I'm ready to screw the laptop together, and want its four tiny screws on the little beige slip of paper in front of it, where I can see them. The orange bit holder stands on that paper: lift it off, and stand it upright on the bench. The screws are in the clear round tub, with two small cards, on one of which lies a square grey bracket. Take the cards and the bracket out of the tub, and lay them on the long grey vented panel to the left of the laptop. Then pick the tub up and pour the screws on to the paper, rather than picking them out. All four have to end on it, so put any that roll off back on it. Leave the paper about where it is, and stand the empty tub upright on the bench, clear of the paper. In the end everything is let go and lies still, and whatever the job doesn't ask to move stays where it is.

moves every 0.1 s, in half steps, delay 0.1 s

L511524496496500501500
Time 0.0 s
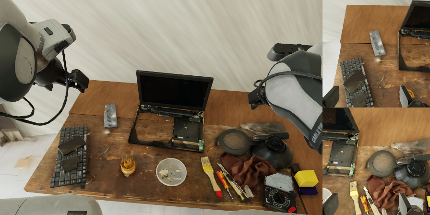C543 R578605359502590544600502493089e555552212 L434600369502587549600501494089e446553217

L523546492490502500500
L540576487484502501500
L547586488482502501500
L552600486480502502500
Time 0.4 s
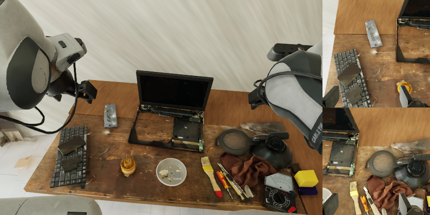C543 R578605359502590544600502493089e555552212 L439611366502591541600501492089e446551219

L552604486480502502500
L552602486480502502500
L554602486480502502500
L554604486480504500500
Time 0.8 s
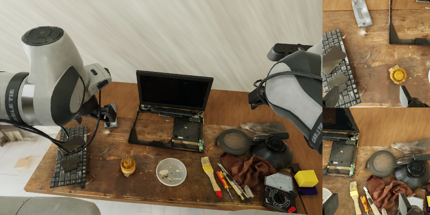C543 R578605359502590544600502493089e555552212 L450633363501596527600502490089e444543229

L554604486480504500500
L552602486480502502500
L552600486480502502500
L547586490484502501500
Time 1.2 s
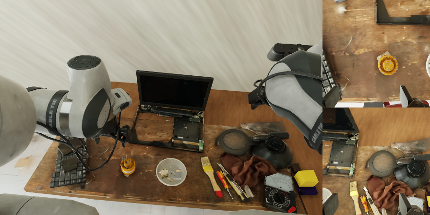C543 R578605359502590544600502493089e555552212 L461654359501599511599501487089e444531248

L539572493486502501500
L528546495490500502500
L520532496494500499500
L510516500
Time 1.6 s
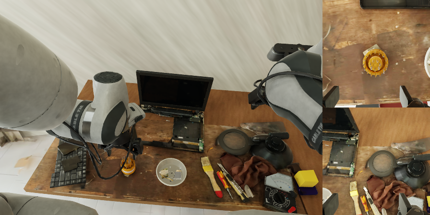C543 R578605359502590544600502493089e555552212 L468668357500600502599500486089e446525268

L508514497498500500500
L506508497
L504504499
hold
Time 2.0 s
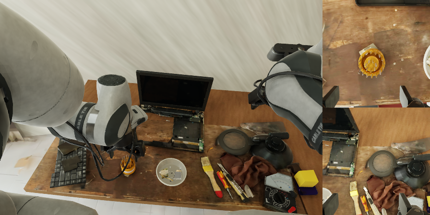C543 R578605359502590544600502493089e555552212 L469670356500600500599500486089e447525272

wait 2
L500514510
L502528520
L505554530498500500495
L506568531500500500495
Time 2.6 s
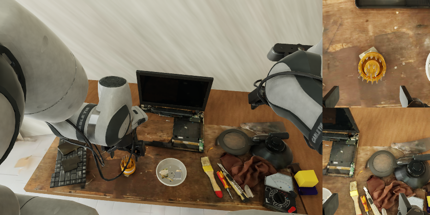C543 R578605359502590544600502493089e555552212 L470675359500600500599500486088e448525282

L504572520500500500485
L501566508500500500489
L502546502500500500491
L503532504
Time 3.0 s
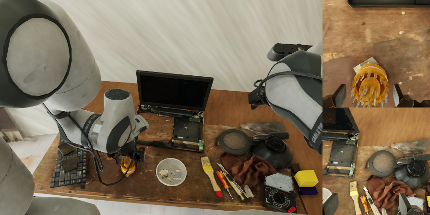C543 R578605359502590544600502493089e555552212 L470689362500600500599500486073e449528300

L500514500
L498504500
hold
hold
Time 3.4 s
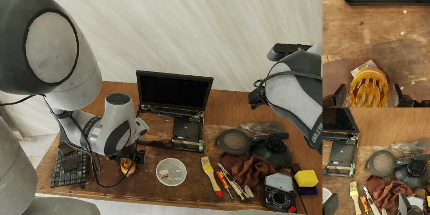C543 R578605359502590544600502493089e555552212 L470691362500600500599500486072e449529304

hold
L500500500500500500460
L500500500500500500460
L500500500500500500460
L500500500500500500460
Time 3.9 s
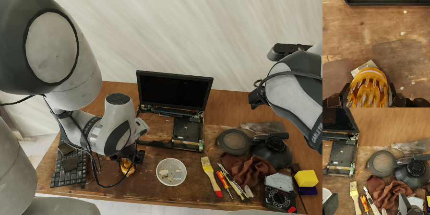C543 R578605359502590544600502493089e555552212 L470691362500600500599500486057e449529304

L500500500500500500460
L500500500500500500460
L500500500500500500460
hold
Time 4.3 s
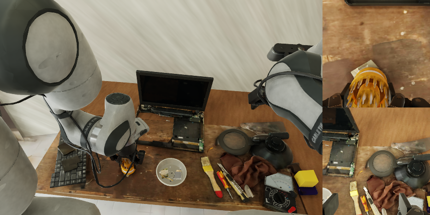C543 R578605359502590544600502493089e555552212 L470691362500600500599500486057e449529304

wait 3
L500486500
L500474500
L502468498
L501474496
L502490498
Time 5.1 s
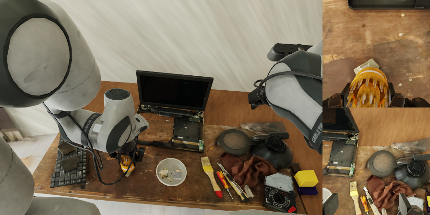C543 R578605359502590544600502493089e555552212 L470686362500600500599500486057e449527298

hold
hold
hold
L481500495
L462500491
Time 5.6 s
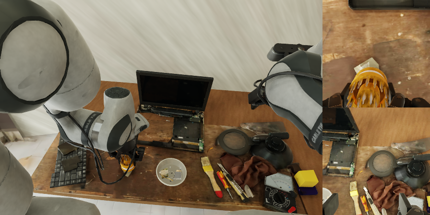C543 R578605359502590544600502493089e555552212 L470685362500600500599500486057e449527296

L430500486
L416498485
L414502483
L420504484
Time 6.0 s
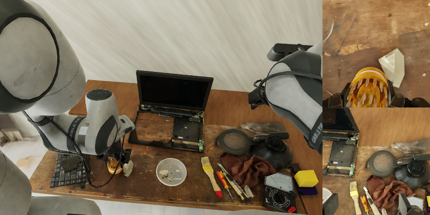C543 R578605359502590544600502493089e555552212 L456685359500600500599500486057e447526294

L454518490
L479530496
L498530502
L499520504
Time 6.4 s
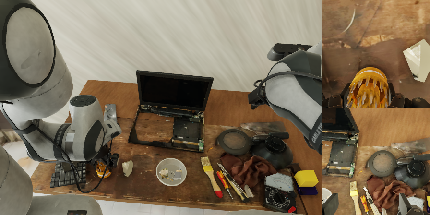C543 R578605359502590544600502493089e555552212 L447690357500600500599500486057e444526297

L497504505
hold
hold
hold
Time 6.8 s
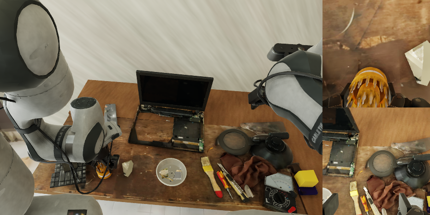C543 R578605359502590544600502493089e555552212 L447691357500600500599500486057e444527300

L500500500500500500518
L500500500500500500518
L500500500500500500518
L500500500500500500511
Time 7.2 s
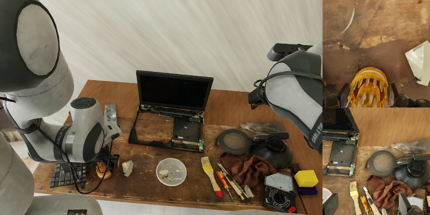C543 R578605359502590544600502493089e555552212 L447691357500600500599500486068e444527300

hold
hold
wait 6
L500476500
L500452500
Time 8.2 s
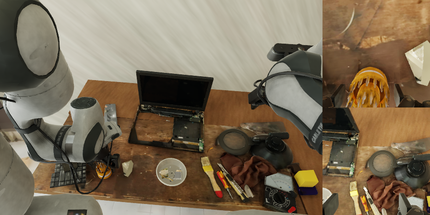C543 R578605359502590544600502493089e555552212 L447690358500600500599500486075e444527295

L501414496
L505396493
L549416491
L593446487
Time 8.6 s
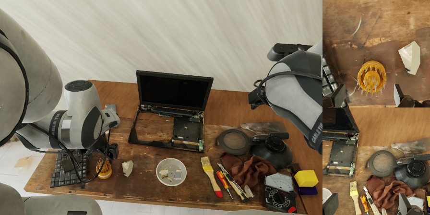C543 R578605359502590544600502493089e555552212 L448674357500600501599500486075e446525277

L623492486498520498495
L616510489500538500495
L594522491500546498491
L580522494500550498495
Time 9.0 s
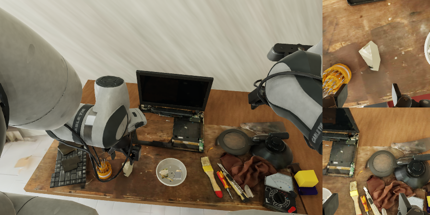C543 R578605359502590544600502493089e555552212 L470671355499600500594501467069e447525271

L568518494498550498491
L568516496500550500495
L570518495500552500490
L568518494500552500495
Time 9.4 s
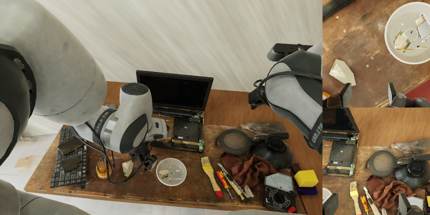C543 R578605359502590544600502493089e555552212 L485675353500600500575500433059e450525280

L568518494500550500490
L570518495500552500494
L554514496500540498493
L538510499500526498500
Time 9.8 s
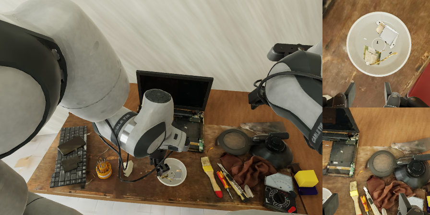C543 R578605359502590544600502493089e555552212 L499679352500600500545500411047e453526288

L514504499500512500500
L508502499
hold
hold
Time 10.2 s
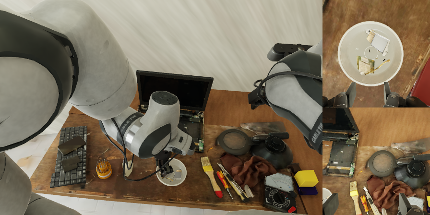C543 R578605359502590544600502493089e555552212 L503680352500600500537500407046e455526292

hold
L506506497500524500492
L513512496500548500492
L521516494500556500487
L522514496500556500493
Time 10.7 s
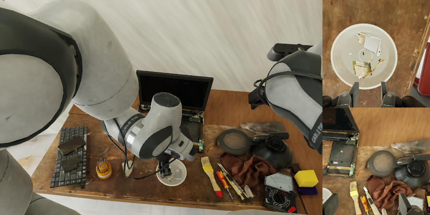C543 R578605359502590544600502493089e555552212 L504681351500600500514500401036e456527293

L520514496500556500487
L517514495500556500492
L515522495500548498489
L516528497500542498495
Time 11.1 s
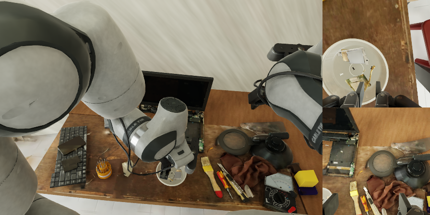C543 R578605359502590544600502493089e555552212 L508684350500600500473500404021e458528298

L508536499500522500500
L502538502
L501530504
L502522502
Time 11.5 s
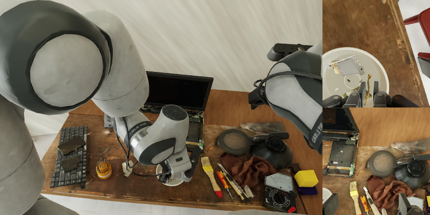C543 R578605359502590544600502493089e555552212 L509692349500600500460500408016e460531306

L502508502
hold
hold
hold
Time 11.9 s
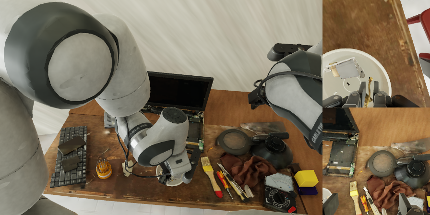C543 R578605359502590544600502493089e555552212 L510693350500600500460500408016e461532308

hold
L500500498500500500484
L500500500500500500484
L500500500500500500488
hold
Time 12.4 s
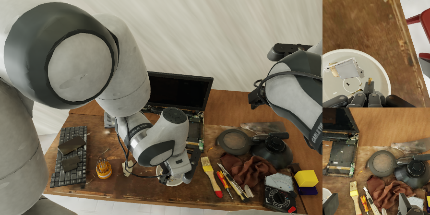C543 R578605359502590544600502493089e555552212 L510693350500600500460500408002e461532308

hold
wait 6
L498484500
L498468500
L496454499
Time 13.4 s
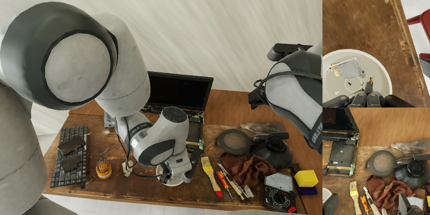C543 R578605359502590544600502493089e555552212 L510690350500600500460500408000e460531305

L495452497
L498466498
L498476498
L498492498
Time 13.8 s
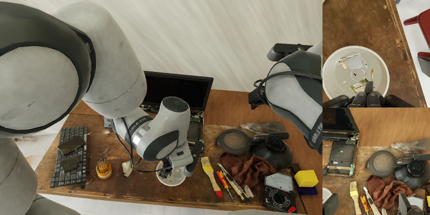C543 R578605359502590544600502493089e555552212 L510682350500600501460500408000e457528297

hold
hold
hold
hold
L497504507498480488514
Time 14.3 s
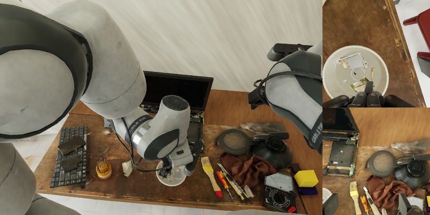C543 R578605359502590544600502493089e555552212 L509682350500600500460500408000e457528296

L498506513498460476510
L497510515501456469517
L500510510501456471508
L504508511499454470517
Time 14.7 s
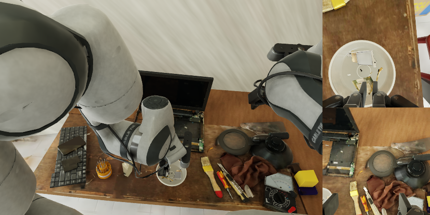C543 R578605359502590544600502493089e555552212 L508683353515599502487504401017e457528296

L501508516499452470509
L500508520500446465517
L498510521500440464510
L499526514501450469511e507520560
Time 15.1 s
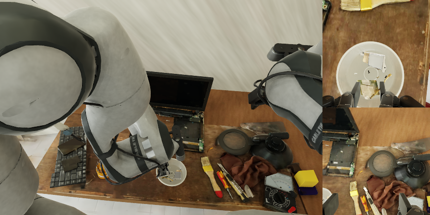C543 R578605359502590544600502493089e555552212 L508684355530595506513503401037e459529300

L502540512502458475500e510526576
L503550506501472484500e514532579
L503552506503482491500e519532572
L503540506502492498500e521524547
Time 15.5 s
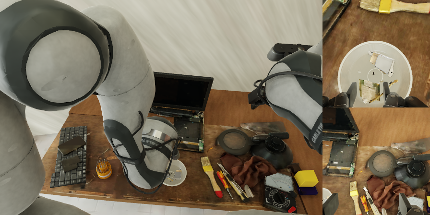C543 R578605359502590544600502493089e555552212 L508690357539591513532500405044e460532308

L503522504
hold
hold
hold
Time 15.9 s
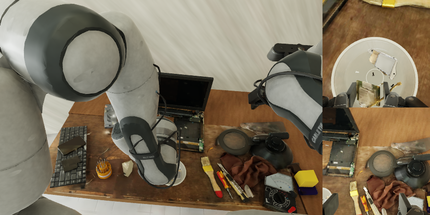C543 R578605359502590544600502493089e555552212 L508694357539591514534500406044e463535314

hold
hold
L500500500500500500460
L500500500500500500460
L500500500500500500460
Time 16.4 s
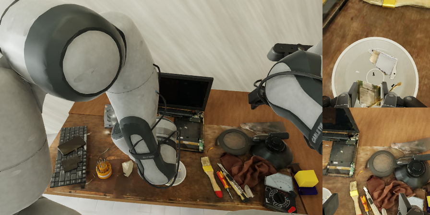C543 R578605359502590544600502493089e555552212 L508694357539591514534500406038e463535314

L500500500500500500466
L500500500500500500466
L500500500500500500466
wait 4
L500484500
L500470502
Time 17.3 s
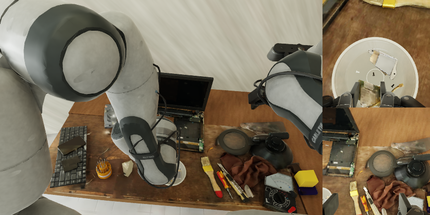C543 R578605359502590544600502493089e555552212 L508694357540591514534500406035e462534312

L498454500
L496452499
L495464497
L500476498
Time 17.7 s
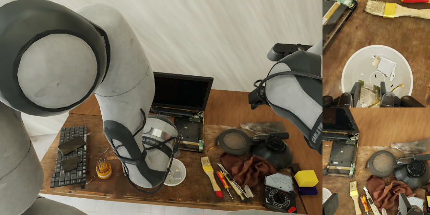C543 R578605359502590544600502493089e555552212 L508685358540591515534500406035e460530304

L500492498
hold
hold
hold
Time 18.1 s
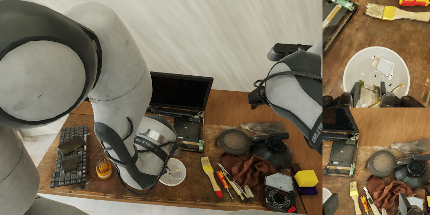C543 R578605359502590544600502493089e555552212 L508683357539591514534500406035e459529300

hold
L482500526500488500490
L464500547500476500490
L442500575500462500490
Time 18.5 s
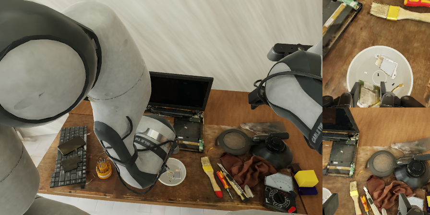C543 R578605359502590544600502493089e555552212 L505683360539591517540500408035e458529301

L434502585500454500490
L430502594500448500490
L432502594500448500490
L431502592500446502490
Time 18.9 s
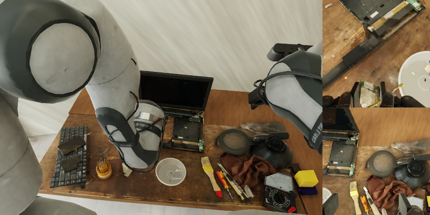C543 R578605359502590544600502493089e555552212 L491682378531591529569499428035e456531308

L433502589500446502490
L434504587500446502490
L434504587500448502490
L432502587500448502490
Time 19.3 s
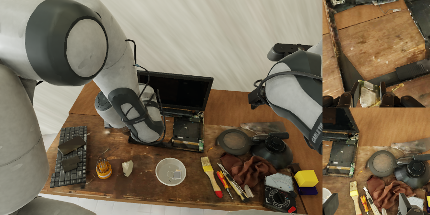C543 R578605359502590544600502493089e555552212 L476682397517591539592499462035e455536319

L434502585498446502490
L432502585498446502490
L432502587498446502490
L429502590498446502490
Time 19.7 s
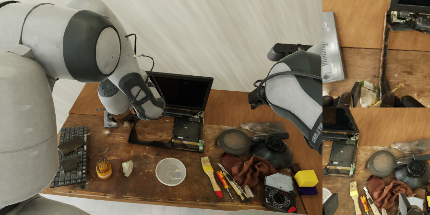C543 R578605359502590544600502493089e555552212 L462682415501591542600499501035e456544330

L427502592498446502490
L428504594498446502490
L431504592498448502490
L440514582498460502490e476592567
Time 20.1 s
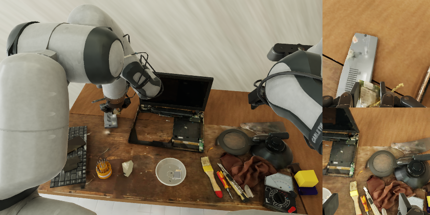C543 R578605359502590544600502493089e555552212 L446682434484591539592499540035e454557343

L448524570498470500490e506592554
L464538547498484500490
L483538542e523566528
L496534521
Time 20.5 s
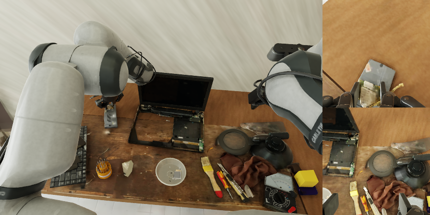C543 R578605359502590544600502493089e555552212 L436688446477591536583499556035e454572353

L494530499
L498508500
L500500500
L500500500
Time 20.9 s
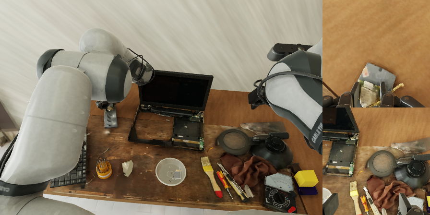C543 R578605359502590544600502493089e555552212 L435691447476591535583500556035e455577355

hold
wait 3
L502500500500500500514
L502500500500500500512
L502500500500500500512
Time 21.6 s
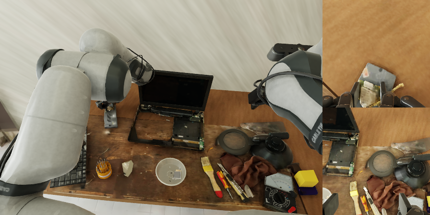C543 R578605359502590544600502493089e555552212 L435691447476591535583500556038e455577355

L500500500500500500505
hold
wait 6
L505496493
L510492488
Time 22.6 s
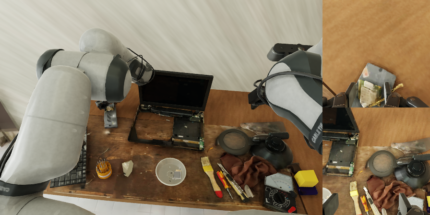C543 R578605359502590544600502493089e555552212 L435691447476591535583500556047e455576354

L513488483
L511490484
L509492484e494476491
L509492484e490476490
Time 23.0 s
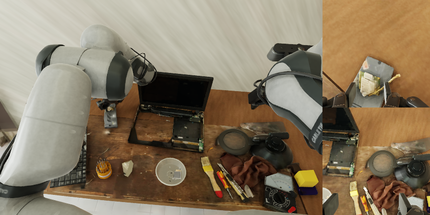C543 R578605359502590544600502493089e555552212 L437689444476591534583500556047e456573352

L516480475
L520472464
L530460454
L533458447
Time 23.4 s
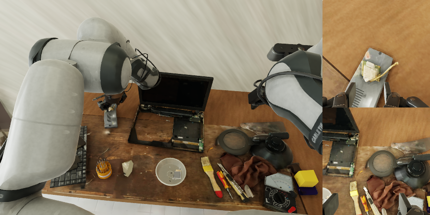C543 R578605359502590544600502493089e555552212 L441684439476591534583501556047e456565348

L534462429500508500500
L533464415502514500500
L533468399502518500500
L536470394502520500500e504420412
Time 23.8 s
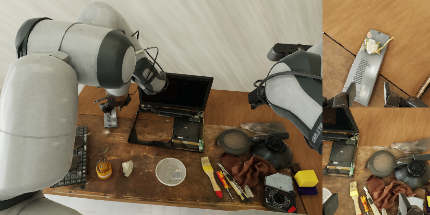C543 R577605359502590544600502493089e555552212 L448676424479591536587501550047e461551336

L536474396502520500500e500430411
L534474396502520500500
L533474399500520498500
L534472405500518500500
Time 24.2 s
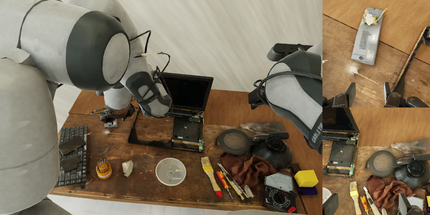C543 R577605359502590544600502493089e555552212 L456670402484591539593501536047e461537318

L521480425502514500500
L519488438502512500500
L511494461500508498500
L505494481
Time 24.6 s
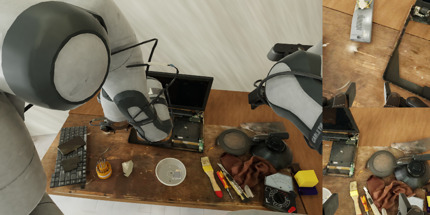C543 R577605359502590544600502493089e555552212 L461666387488591541596501526047e459530305

L501498496
L501502496
L501502496
hold
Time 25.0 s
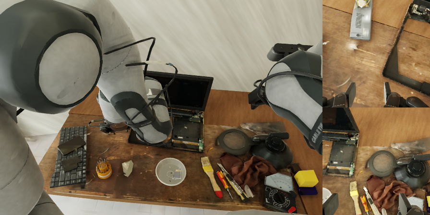C543 R578605359502590544600502493089e555552212 L462665386489591541597500526047e457529303

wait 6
L500500502e500500500
L503498508502504500500e500500500
L509496517504510501500e500500498
L514494524506514501500e500500498
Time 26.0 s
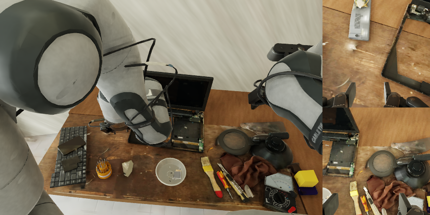C543 R578605359502590544600502493089e555552212 L462665387490590542597500523047e457529302

L521494525506518501500e500500498
L526492530506522499500e499498496
L531492535506526499500e497498496
L539490536508530501500e499498496
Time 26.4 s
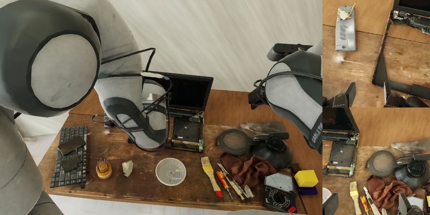C543 R578605359502590544600502493089e555552212 L468663393497588547600499508047e457529302

L547490534508532501500e499498496
L558492526506536499500e499498492
L563490523504538499500e497498492
L568490518504540499500e497498494
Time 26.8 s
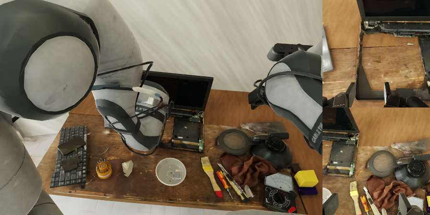C543 R578605359502590544600502493089e555552212 L479661399509586550598499482047e457529301

L574496505502542502500e497498492
L578498494498546502500e496498491
L577500486497546505500e494496489
L576506472495548505500e494496489
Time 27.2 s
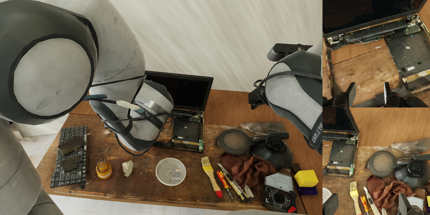C543 R578605359502590544600502493089e555552212 L495660400524586546587501451047e457528299

L574508460495546507500e497498492
L569510455494546509500e497498492
L557514447492544512500e494498491
L544516441490544512500e494498491
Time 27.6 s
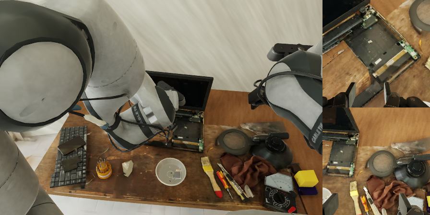C543 R578605359502590544600502493089e555552212 L511662391533589531564503424047e457528297

L537518436490542514500e496498491
L527520434491540518500e497498492
L517522434493538519500e497498492
L507522436493536519500e497498492
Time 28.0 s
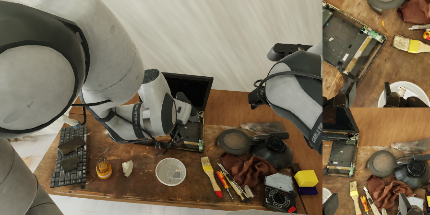C543 R577605359502590544600502493089e555552212 L519667376529594514536503407047e456527296

L498520442493534519500e497498492
L490518447493532519500e497498492
L486516454496528521500e497498494
L483514460497526519500e499498494
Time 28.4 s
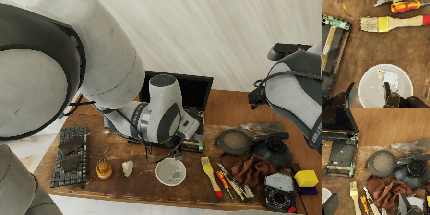C543 R578605359502590544600502493089e555552212 L518672363517598503511501401047e456527294

L480512467499522518500e499498494
L477510474499518516500e499498494
L480508481501516514500e499498494
L486504488500512510500e499500496
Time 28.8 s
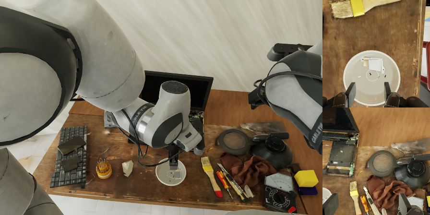C543 R578605359502590544600502493089e555552212 L514675356505600500495500400047e455527293

L488502492501508506500e500500498
L493500497501506504500e500500498
Le500500498
hold
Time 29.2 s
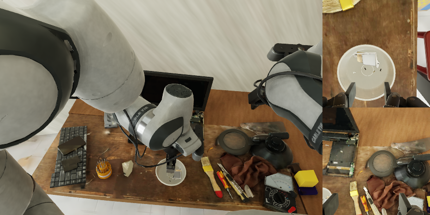C543 R578605359502590544600502493089e555552212 L511675354500600500489500401047e455527292

L503500504
hold
hold
L501500504
L501500504
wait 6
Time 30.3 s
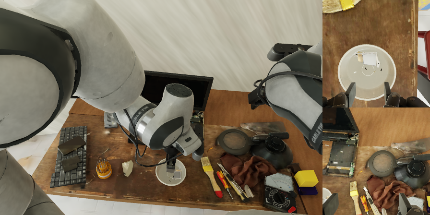C543 R578605359502590544600502493089e555552212 L511675354500600500489500401047e456527293

hold
L508518501
L516538499
L526562499
L529570501
L518560501
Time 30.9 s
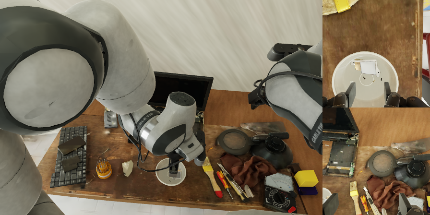C543 R578605359502590544600502493089e555552212 L515684354500600500488500401047e461530300

L507548503
L498528502
L500520502
L502508502
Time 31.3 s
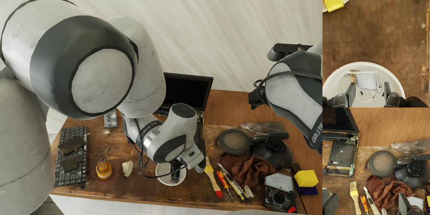C543 R578605359502590544600502493089e555552212 L516693354500600500488500401047e468534308

hold
hold
hold
hold
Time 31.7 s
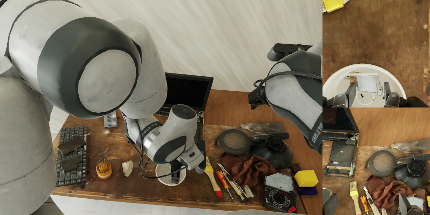C543 R578605359502590544600502493089e555552212 L517694354500600500488500401047e468535309

L500500500500498500460
L500500498500498500460
L500500498500500500460
L500500498500500500464
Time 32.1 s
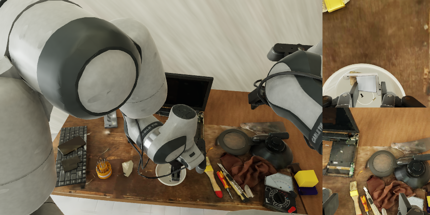C543 R578605359502590544600502493089e555552212 L517694354500600500489500401037e468534309

L498500498500500500464
L498500500500500500464
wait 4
L498484500
L498470500
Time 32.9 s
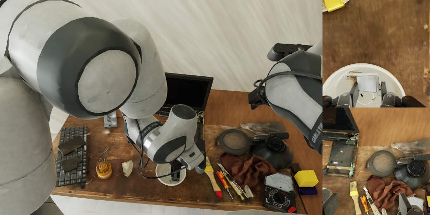C543 R578605359502590544600502493089e555552212 L517694354500600500489500401037e468534308

L496456501
L496454501
L498466500
L498476498
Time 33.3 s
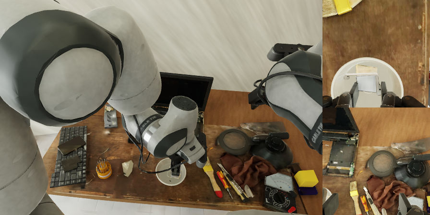C543 R578605359502590544600502493089e555552212 L516686355500600500489500401037e464531303

L499492496
hold
hold
hold
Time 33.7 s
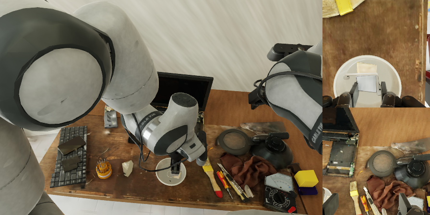C543 R578605359502590544600502493089e555552212 L516684355500600500489500401037e462530301

hold
L477498518500482500490
L452498537500466500490
L422498555500452500490
L415498558500444500490
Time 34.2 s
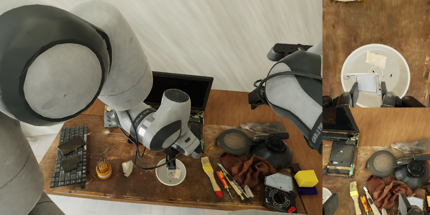C543 R578605359502590544600502493089e555552212 L509683360500600500508500400037e460530302

L415498558500442500490
L419498557500442500490
L425498556500442500490
L425498558500440502490
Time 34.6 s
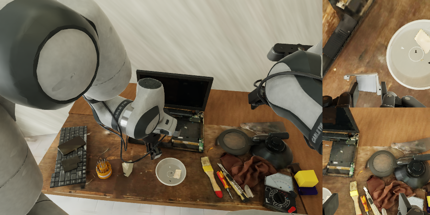C543 R578605359502590544600502493089e555552212 L491683372501600500550500413037e456530304

L423500559500440502490
L423500557500442500490
L421500559498442500490
L422500563498442500490
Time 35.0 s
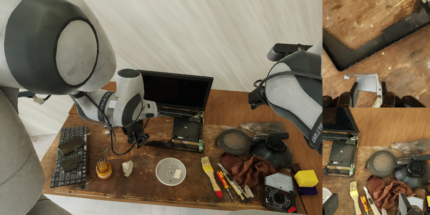C543 R578605359502590544600502493089e555552212 L474683384500600500583500444037e453531308

L425500570498444500490
L426500572500444500490
L425500583500446500490
L427502592500450500490
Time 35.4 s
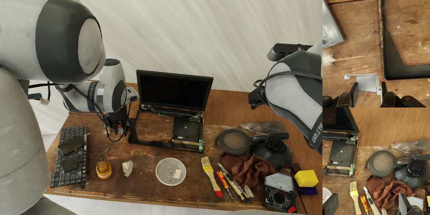C543 R578605359502590544600502493089e555552212 L455682401500600501599500489037e452535318

L442504604498458500490
L455506612498464500490
L472514607498472500490
L473522596498480500490
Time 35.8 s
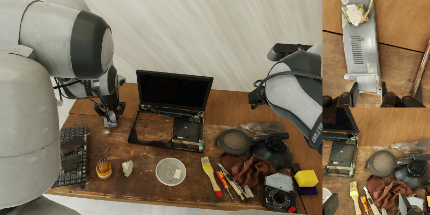C543 R578605359502590544600502493089e555552212 L445683420500600501599499515037e453542329

L481536566498490500490
L490540546
L497534519
L498522511
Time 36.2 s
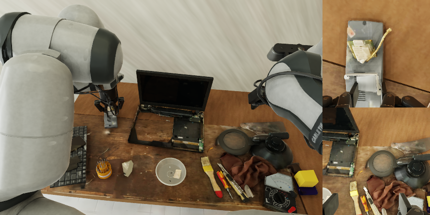C543 R578605359502590544600502493089e555552212 L442691433500600499598500522037e454552339

L500508502
hold
hold
hold
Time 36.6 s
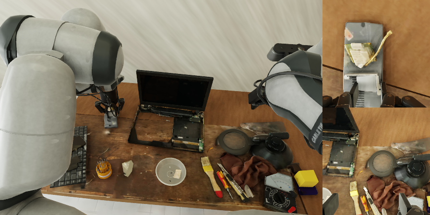C543 R578605359502590544600502493089e555552212 L442692433500600499598500521037e454553341

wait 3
L500500500500500502514
L500500500500500502510
L498500500500500500510
hold
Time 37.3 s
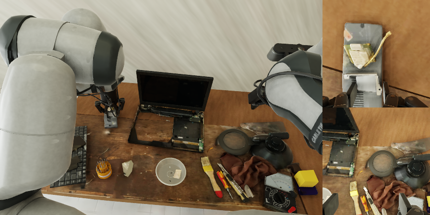C543 R578605359502590544600502493089e555552212 L442693433500600500598500521047e454554341

hold
hold
hold
hold
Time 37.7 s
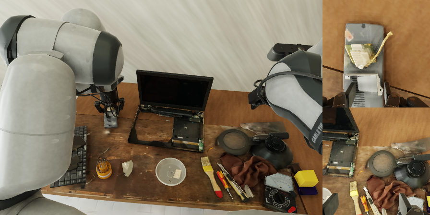C543 R578605359502590544600502493089e555552212 L442693433500600500598500521047e454553341

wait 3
L500476498
L500454500
L508442466500506502500
L518450432500510502500
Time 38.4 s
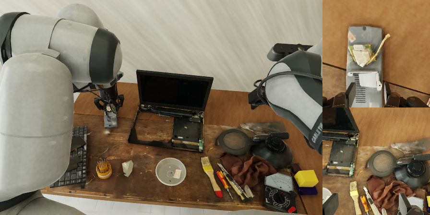C543 R578605359502590544600502493089e555552212 L442686433501600500598499521047e453550337

L530476395500518502500
L532492384502522502500
L544504384502532502500
L560502392502542502500
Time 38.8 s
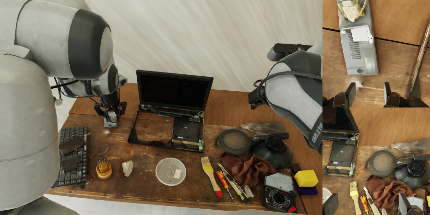C543 R578605359502590544600502493089e555552212 L448682413500600499600500506047e453539324

L574498405500550500500
L580500412502556500500
L580502425502560500500
L579504431502560500500
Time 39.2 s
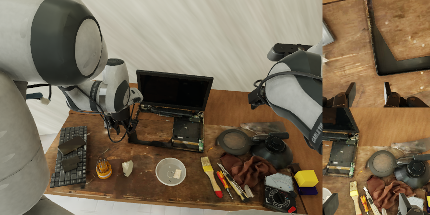C543 R578605359502590544600502493089e555552212 L464682393500600500594500467047e453532312

L577502441500560500500
L578502445502560500500
L576502446502560500500
L576502446502560500500
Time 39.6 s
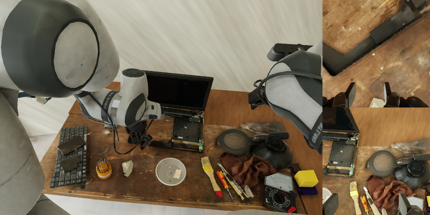C543 R578605359502590544600502493089e555552212 L481682380500600500569500428047e455530306

L576502446500560500500
L578502445500560500500
L579502443500560500500
L581502443502560500500
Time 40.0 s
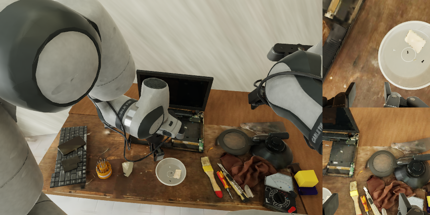C543 R578605359502590544600502493089e555552212 L498683368500600499529499404047e458529303

L574502448502552500500
L565502454500544500500
L538502475500528500500
L522502488500514500500
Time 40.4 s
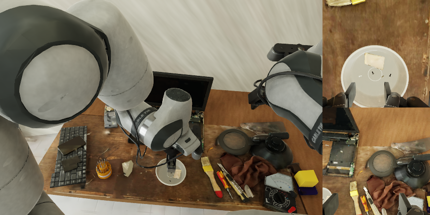C543 R578605359502590544600502493089e555552212 L514683357500600500492500400047e461529301

L504502497
hold
hold
hold
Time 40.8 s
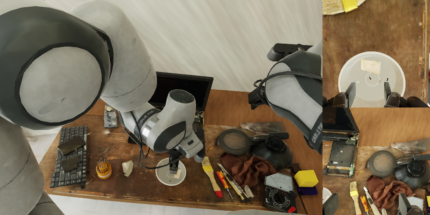C543 R578605359502590544600502493089e555552212 L514683357500600500489500401047e462530301

L512516500500504500500
L522532500500508500500
L527548501502508500500
L519550503502506500500
L507540503
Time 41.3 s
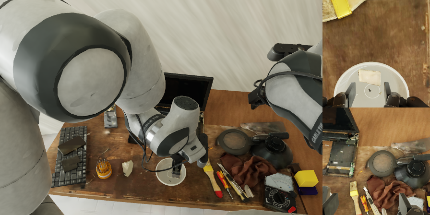C543 R578605359502590544600502493089e555552212 L518690356500600500484500401047e466533306

L503530504
L501516504
L502508502
L502504502
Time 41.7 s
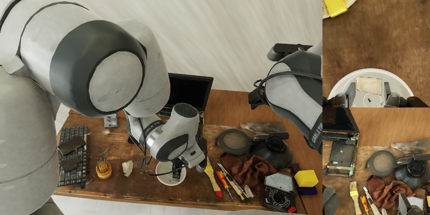C543 R578605359502590544600502493089e555552212 L518695357500600500484500401047e470536310

L500508502
L500506502
L502506502
L502506502
L500506502
L500506502
L502506502
L500506502
L500506502
L500506502
L502506502
L500506502
L500506502
L500506502
L502506502500500500460
L502506502500500500460
L500506502500500500460
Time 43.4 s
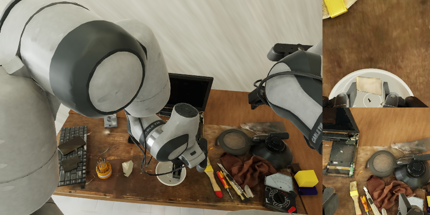C543 R578605359502590544600502493089e555552212 L518695357500600500484500401039e470536310

L498504502500500500467
L500504502500500500467
L498504502500500500467
L498504502
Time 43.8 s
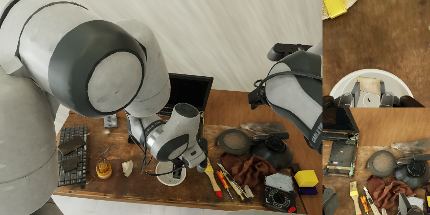C543 R578605359502590544600502493089e555552212 L518695356500600500484500401033e470535310

L498504502
L498504502
L498504502
L498486502
L496470503
L496450503
L496442499
L498458498
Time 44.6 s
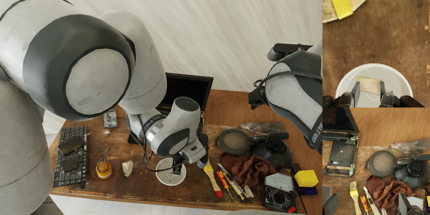C543 R578605359502590544600502493089e555552212 L518688357500600500484500401033e466533306

L498472498
L498492498
hold
hold
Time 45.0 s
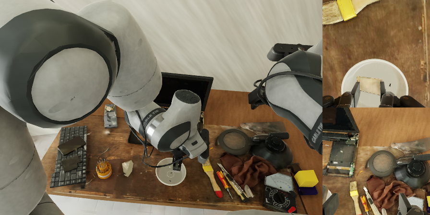C543 R578605359502590544600502493089e555552212 L518683357500600500484500401033e463530302

hold
hold
L477498516500484500490
L451498531500468500490
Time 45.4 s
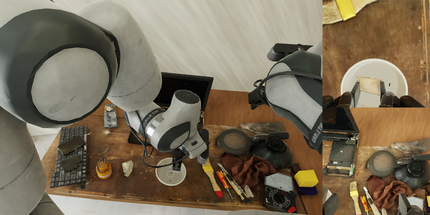C543 R578605359502590544600502493089e555552212 L517683358500600500486500401033e462530302

L423498548500454500490
L417498549500444500490
L418498551502442500490
L420498551502444500490
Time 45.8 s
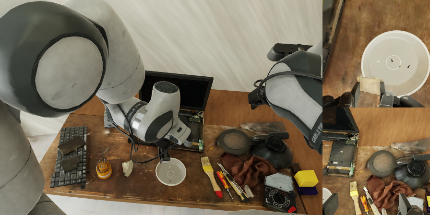C543 R578605359502590544600502493089e555552212 L502683367500600500523500403033e459530303

L424498550500444500490
L424498550500444500490
L424500550500444500490
L424502550500442500490
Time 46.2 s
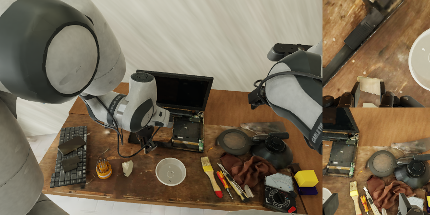C543 R578605359502590544600502493089e555552212 L485682378500600500562500421033e455530306

L424500550500442500490
L426500552498444502490
L426500552498444500490
L425502556498446500490
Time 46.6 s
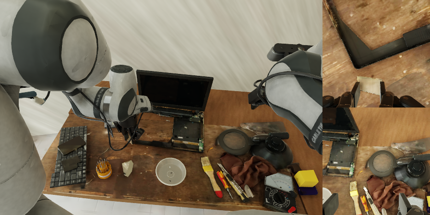C543 R578605359502590544600502493089e555552212 L468682389500600500589500455033e453531310

L424502561500446500490
L426500562500448502490
L434502575500450500490
L438504582498450500490
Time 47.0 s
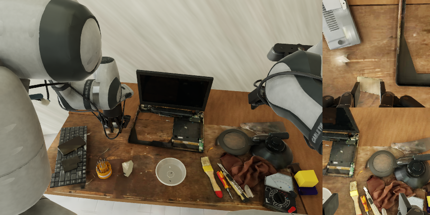C543 R578605359502590544600502493089e555552212 L452682401500600501600500494033e452535317

L453518588498460500490
L467528585498470500490
L485538562500484500490
L487542541
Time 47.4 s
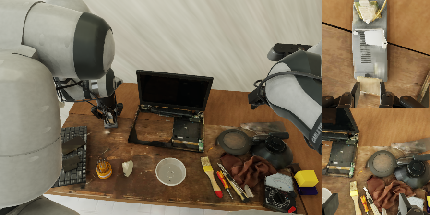C543 R578605359502590544600502493089e555552212 L442686418500600501598500521033e453542329

L497532515
L497522509
L500508502
hold
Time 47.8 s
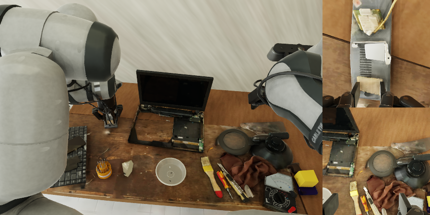C543 R578605359502590544600502493089e555552212 L441692421500600500598500522033e454547334

hold
hold
L500500502500500500514
L500500502500500500513
L500500502500500500513
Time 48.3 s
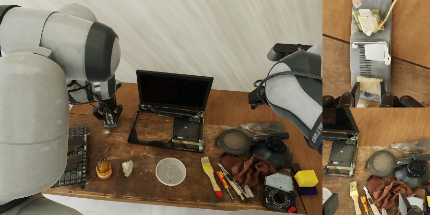C543 R578605359502590544600502493089e555552212 L441692421500600501598500522037e454547334

L500502500500500500506
hold
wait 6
L500478500
L500456500
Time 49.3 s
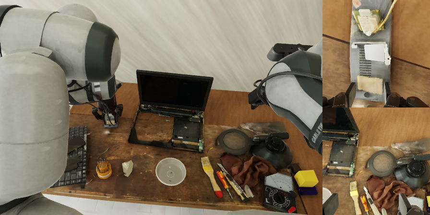C543 R578605359502590544600502493089e555552212 L441692422500600501598500522046e454546334

L516438477499492506500
L534440449500482512500
L563468420502474520500
L571492408504466524500
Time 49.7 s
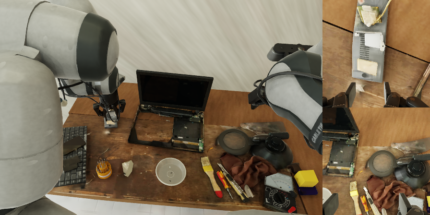C543 R578605359502590544600502493089e555552212 L447681416495600501595504531046e456540325

L576504413505462528500
L546500453505476517500
L549496457503474518500
L559498447504460524494
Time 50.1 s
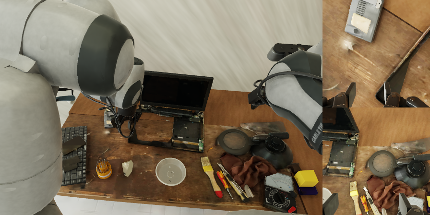C543 R578605359502590544600502493089e555552212 L461681402481598501584516552046e464536315

L599500431504456532494
L604500445506454533492
L582500461506452531500
L585500462506454531492
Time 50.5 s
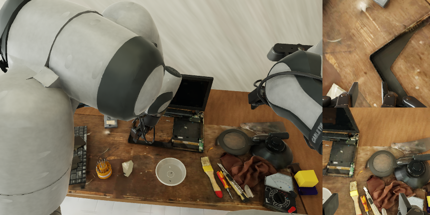C543 R578605359502590544600502493089e555552212 L480682389462592495558528577038e476539311

L593500455503454530495
L596500458504454532493
L594500459504452532500
L585498464503458528493
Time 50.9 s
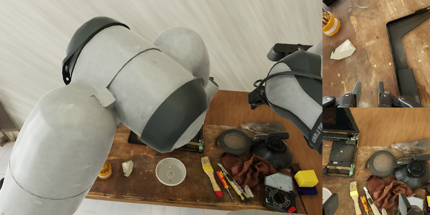C543 R578605359502590544600502493089e555552212 L500683379447583482521534592029e492549310

L576498468504464524500
L547496481503476516500
L526494489501486508500
L508496499501492504500
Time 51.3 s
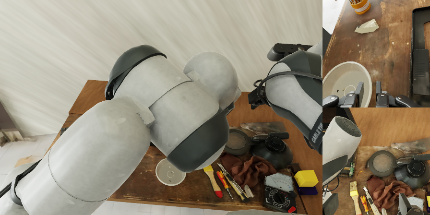C543 R578605359502590544600502493089e555552212 L513683373440575471496533594023e502560311

L500496498
hold
hold
hold
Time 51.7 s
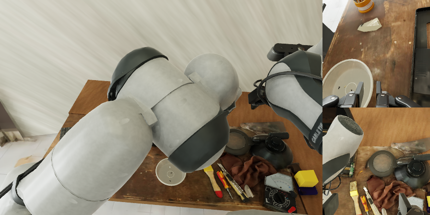C543 R578605359502590544600502493089e555552212 L514683373440574470494533594023e503561312

hold
hold
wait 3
L493510497
L488524492
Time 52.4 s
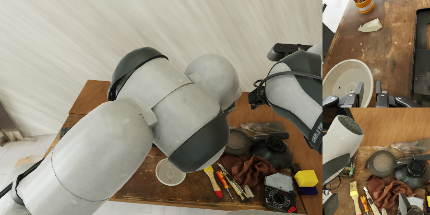C543 R578605359502590544600502493089e555552212 L514683373440574470493533594023e503561312

L486534488
L487536486
L492528487
L492526489
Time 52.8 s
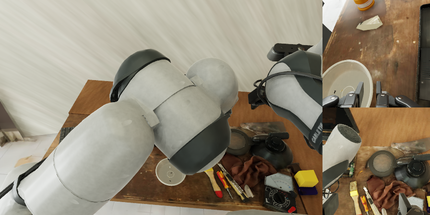C543 R578605359502590544600502493089e555552212 L511689370440574470493533594023e503562312

L497516494
L500508498
hold
hold
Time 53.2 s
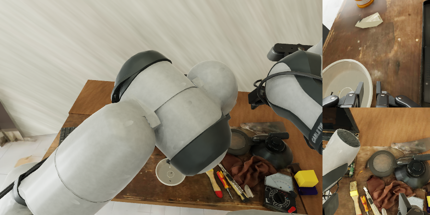C543 R578605359502590544600502493089e555552212 L510691370440574470493533594023e504563312

hold
L500500500502500498478
L500500500502502498478
L500500498500502500481
L500500498500500502491
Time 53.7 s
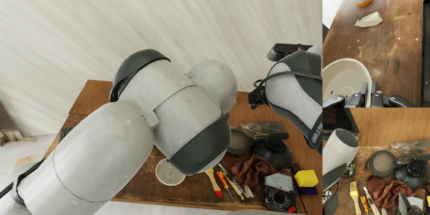C543 R578605359502590544600502493089e555552212 L510691369441575471494532594007e503562311

hold
hold
hold
hold
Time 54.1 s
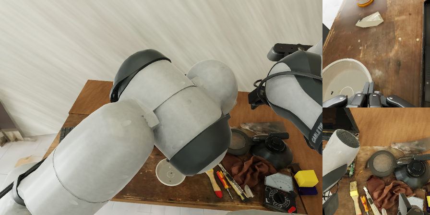C543 R578605359502590544600502493089e555552212 L510691369440574470493532594004e503562311

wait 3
L498488502
L500476500
L500468498
L499470496
L497486496
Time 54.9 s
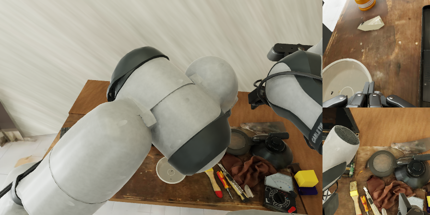C543 R578605359502590544600502493089e555552212 L510686370440575471493532595004e502560310

L497496496
hold
hold
hold
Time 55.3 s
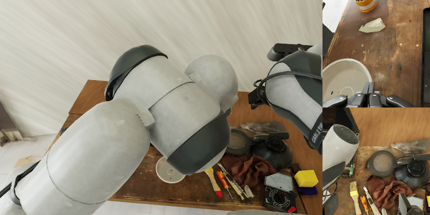C543 R578605359502590544600502493089e555552212 L510686369440574471493532595004e502559310

hold
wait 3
L489486504503514481496
L475472507506526464496
L460464501506526454496
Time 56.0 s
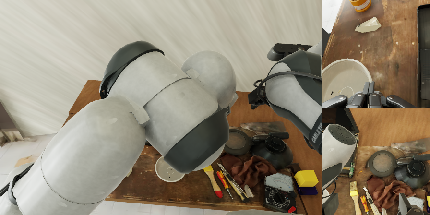C543 R578605359502590544600502493089e555552212 L510685370444579475503531595004e498555309

L453472500502526457496
L459488507502524457496
L458490505500522455496
L456488506497522452496
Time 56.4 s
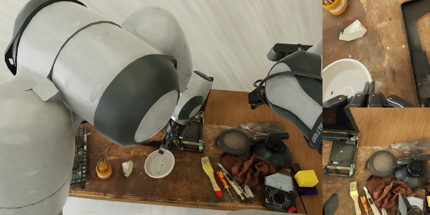C543 R578605359502590544600502493089e555552212 L501679371469594485530524592004e477537304

L457490508497520452496
L459496507495516450496
L460500505493514450496
L461504511491512451496
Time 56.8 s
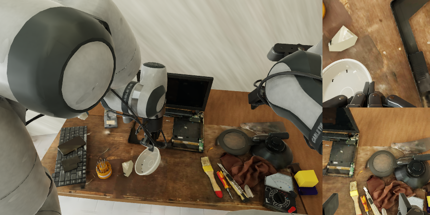C543 R578605359502590544600502493089e555552212 L492677373502599484549513586004e460530303

L465506510491512449496
L470506512491510451496
L468506514492508455496
L486502511495506474496
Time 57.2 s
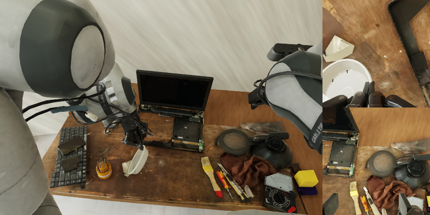C543 R578605359502590544600502493089e555552212 L483678374537590476559498581004e456531307

L499502508499502492496
L509500504
hold
L494500503
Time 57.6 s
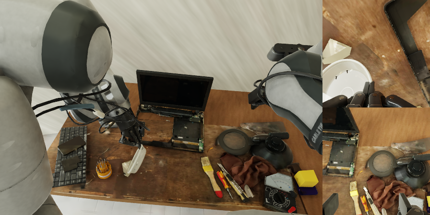C543 R578605359502590544600502493089e555552212 L482678375540588475559496581004e456532310

hold
hold
hold
L494500503496500487496
L489502504491502475496
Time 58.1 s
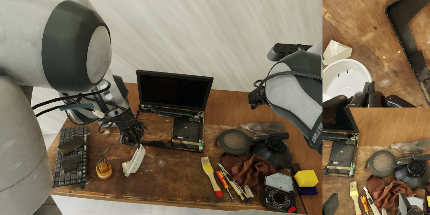C543 R578605359502590544600502493089e555552212 L482678375541588474559496580004e456532311

L481506507490502467496
L486506511493502471496
L494502509493500473496
L491502508494500477496
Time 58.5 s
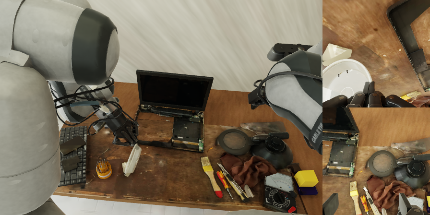C543 R578605359502590544600502493089e555552212 L479678375558575469559489580004e457537319

L491502506494500481496
L495502505497500484496
L497500507498500486496
L495500505496500489496
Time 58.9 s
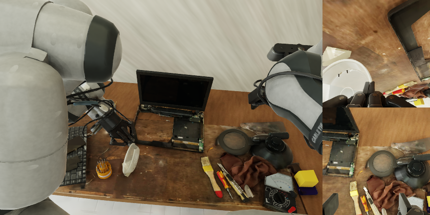C543 R578605359502590544600502493089e555552212 L477678376568565466557484581004e456541327

L493500505496500489496
L495500505498500488496
L495502505498500488496
L495502505498500488496
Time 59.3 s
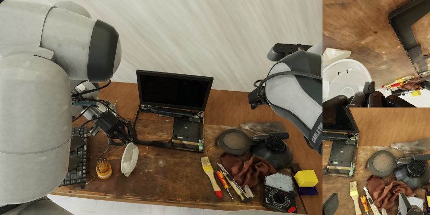C543 R578605359502590544600502493089e555552212 L476678376572560464556482581004e455544331

L495502507498500486496
L495502505496498487496
L495502505496498489496
L495500505498500488496
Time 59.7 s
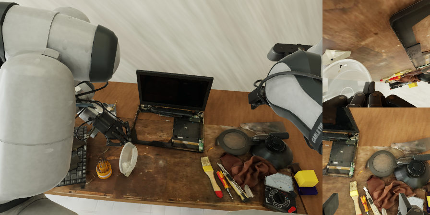C543 R578605359502590544600502493089e555552212 L475678376577552463554479582004e453548335

L499500506499500492496
L499502504
hold
hold
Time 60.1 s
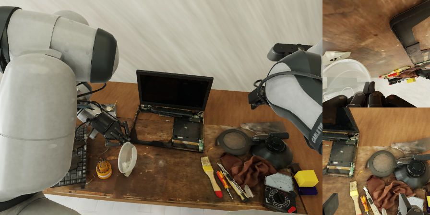C543 R578605359502590544600502493089e555552212 L474678377579549462553478582004e452550337

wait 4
L506490499503500504496
L512480498503500508496
L525478491507498525496
L532488486509496541496
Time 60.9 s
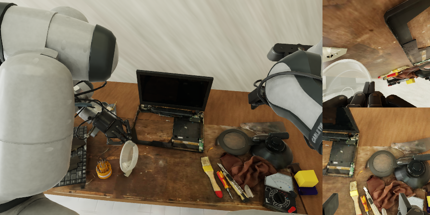C543 R578605359502590544600502493089e555552212 L476675377575555464554479582004e453544330

L540494483511496551496
L536496483511496549496
L528500489511494549496
L528500487509494549496
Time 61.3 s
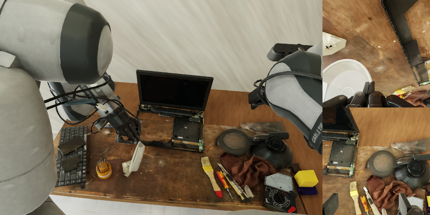C543 R578605359502590544600502493089e555552212 L484674375552581473556492583004e455533313

L532502486509494549496
L531502490509492549496
L529506493507488550496
L529506493507488550496
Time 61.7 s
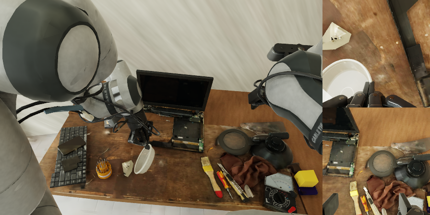C543 R577605359502590544600502493089e555552212 L491675373526594479552505585004e456530304

L530510497505486548496
L528514499505484548496
L529516501503486550496
L528516499503486550496
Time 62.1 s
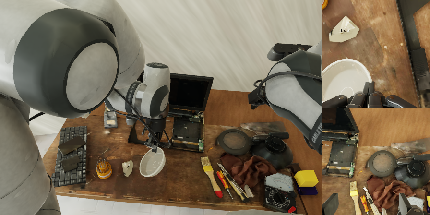C543 R578605359502590544600502493089e555552212 L497678371494598484538518591004e464531303

L527520501501484549496
L523524502501484549496
L521528504499484549496
L523530504496484547496
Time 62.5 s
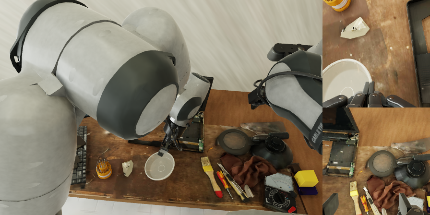C543 R578605359502590544600502493089e555552212 L502683370462591481519527594004e482541307

L517532505496486543496
L517534505495488538496
L513524502498492521496
L507514503499496506496
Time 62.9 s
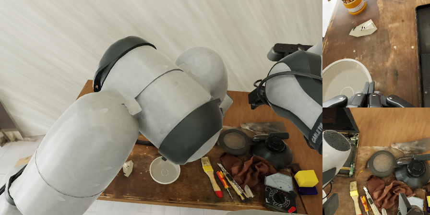C543 R578605359502590544600502493089e555552212 L506690370440576475502533594004e498556312

hold
hold
hold
hold
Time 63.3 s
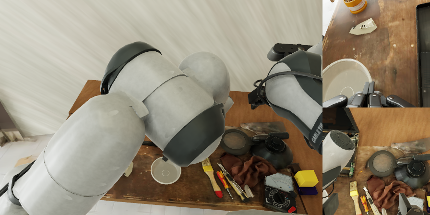C543 R578605359502590544600502493089e555552212 L506691370439575474500533594004e500559313

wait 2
L498500500500500500518
L500500500500500500518
L500500500500502500517
L500500500500502500507
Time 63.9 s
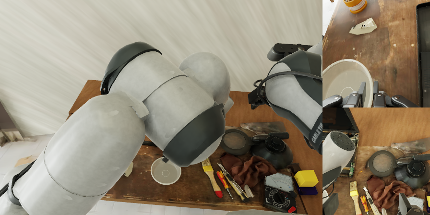C543 R578605359502590544600502493089e555552212 L506691370439575474500533594019e500559313

hold
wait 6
L503482506
L506466511
L509440515500498500509
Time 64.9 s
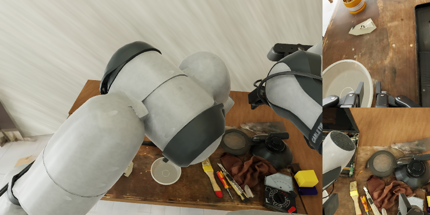C543 R578605359502590544600502493089e555552212 L507688372439575475501533594023e499557312

L511428514500500500509
L510430510498500500520
L509436504498500502513
L505456503498500502516
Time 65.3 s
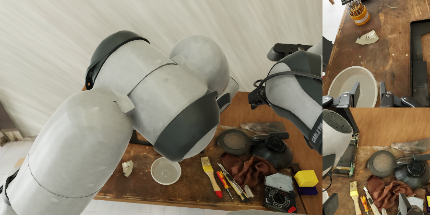C543 R578605359502590544600502493089e555552212 L508675374440575474501533594039e496553311

L504468501500500500507
L502486500500500500505
hold
hold
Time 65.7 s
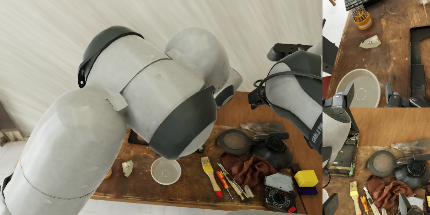C543 R578605359502590544600502493089e555552212 L509670374440575474501533594051e494551310

hold
hold
hold
hold
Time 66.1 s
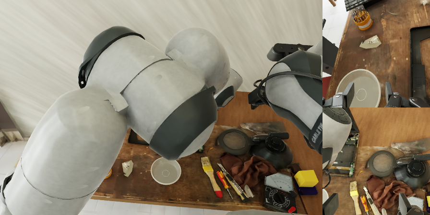C543 R577605359502590544600502493089e555552212 L509670374439575474501533594051e495551310

hold
hold
hold
hold
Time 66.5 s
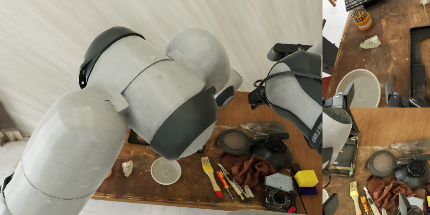C543 R578605359502590544600502493089e555552212 L509670374439575474501533594051e495551310

hold
hold
hold
hold
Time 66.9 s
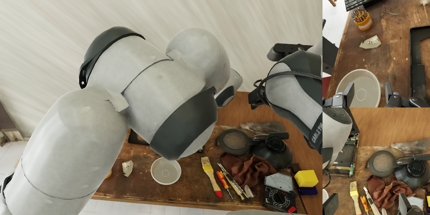C543 R578605359502590544600502493089e555552212 L509670374439575474501533594051e495551310

done
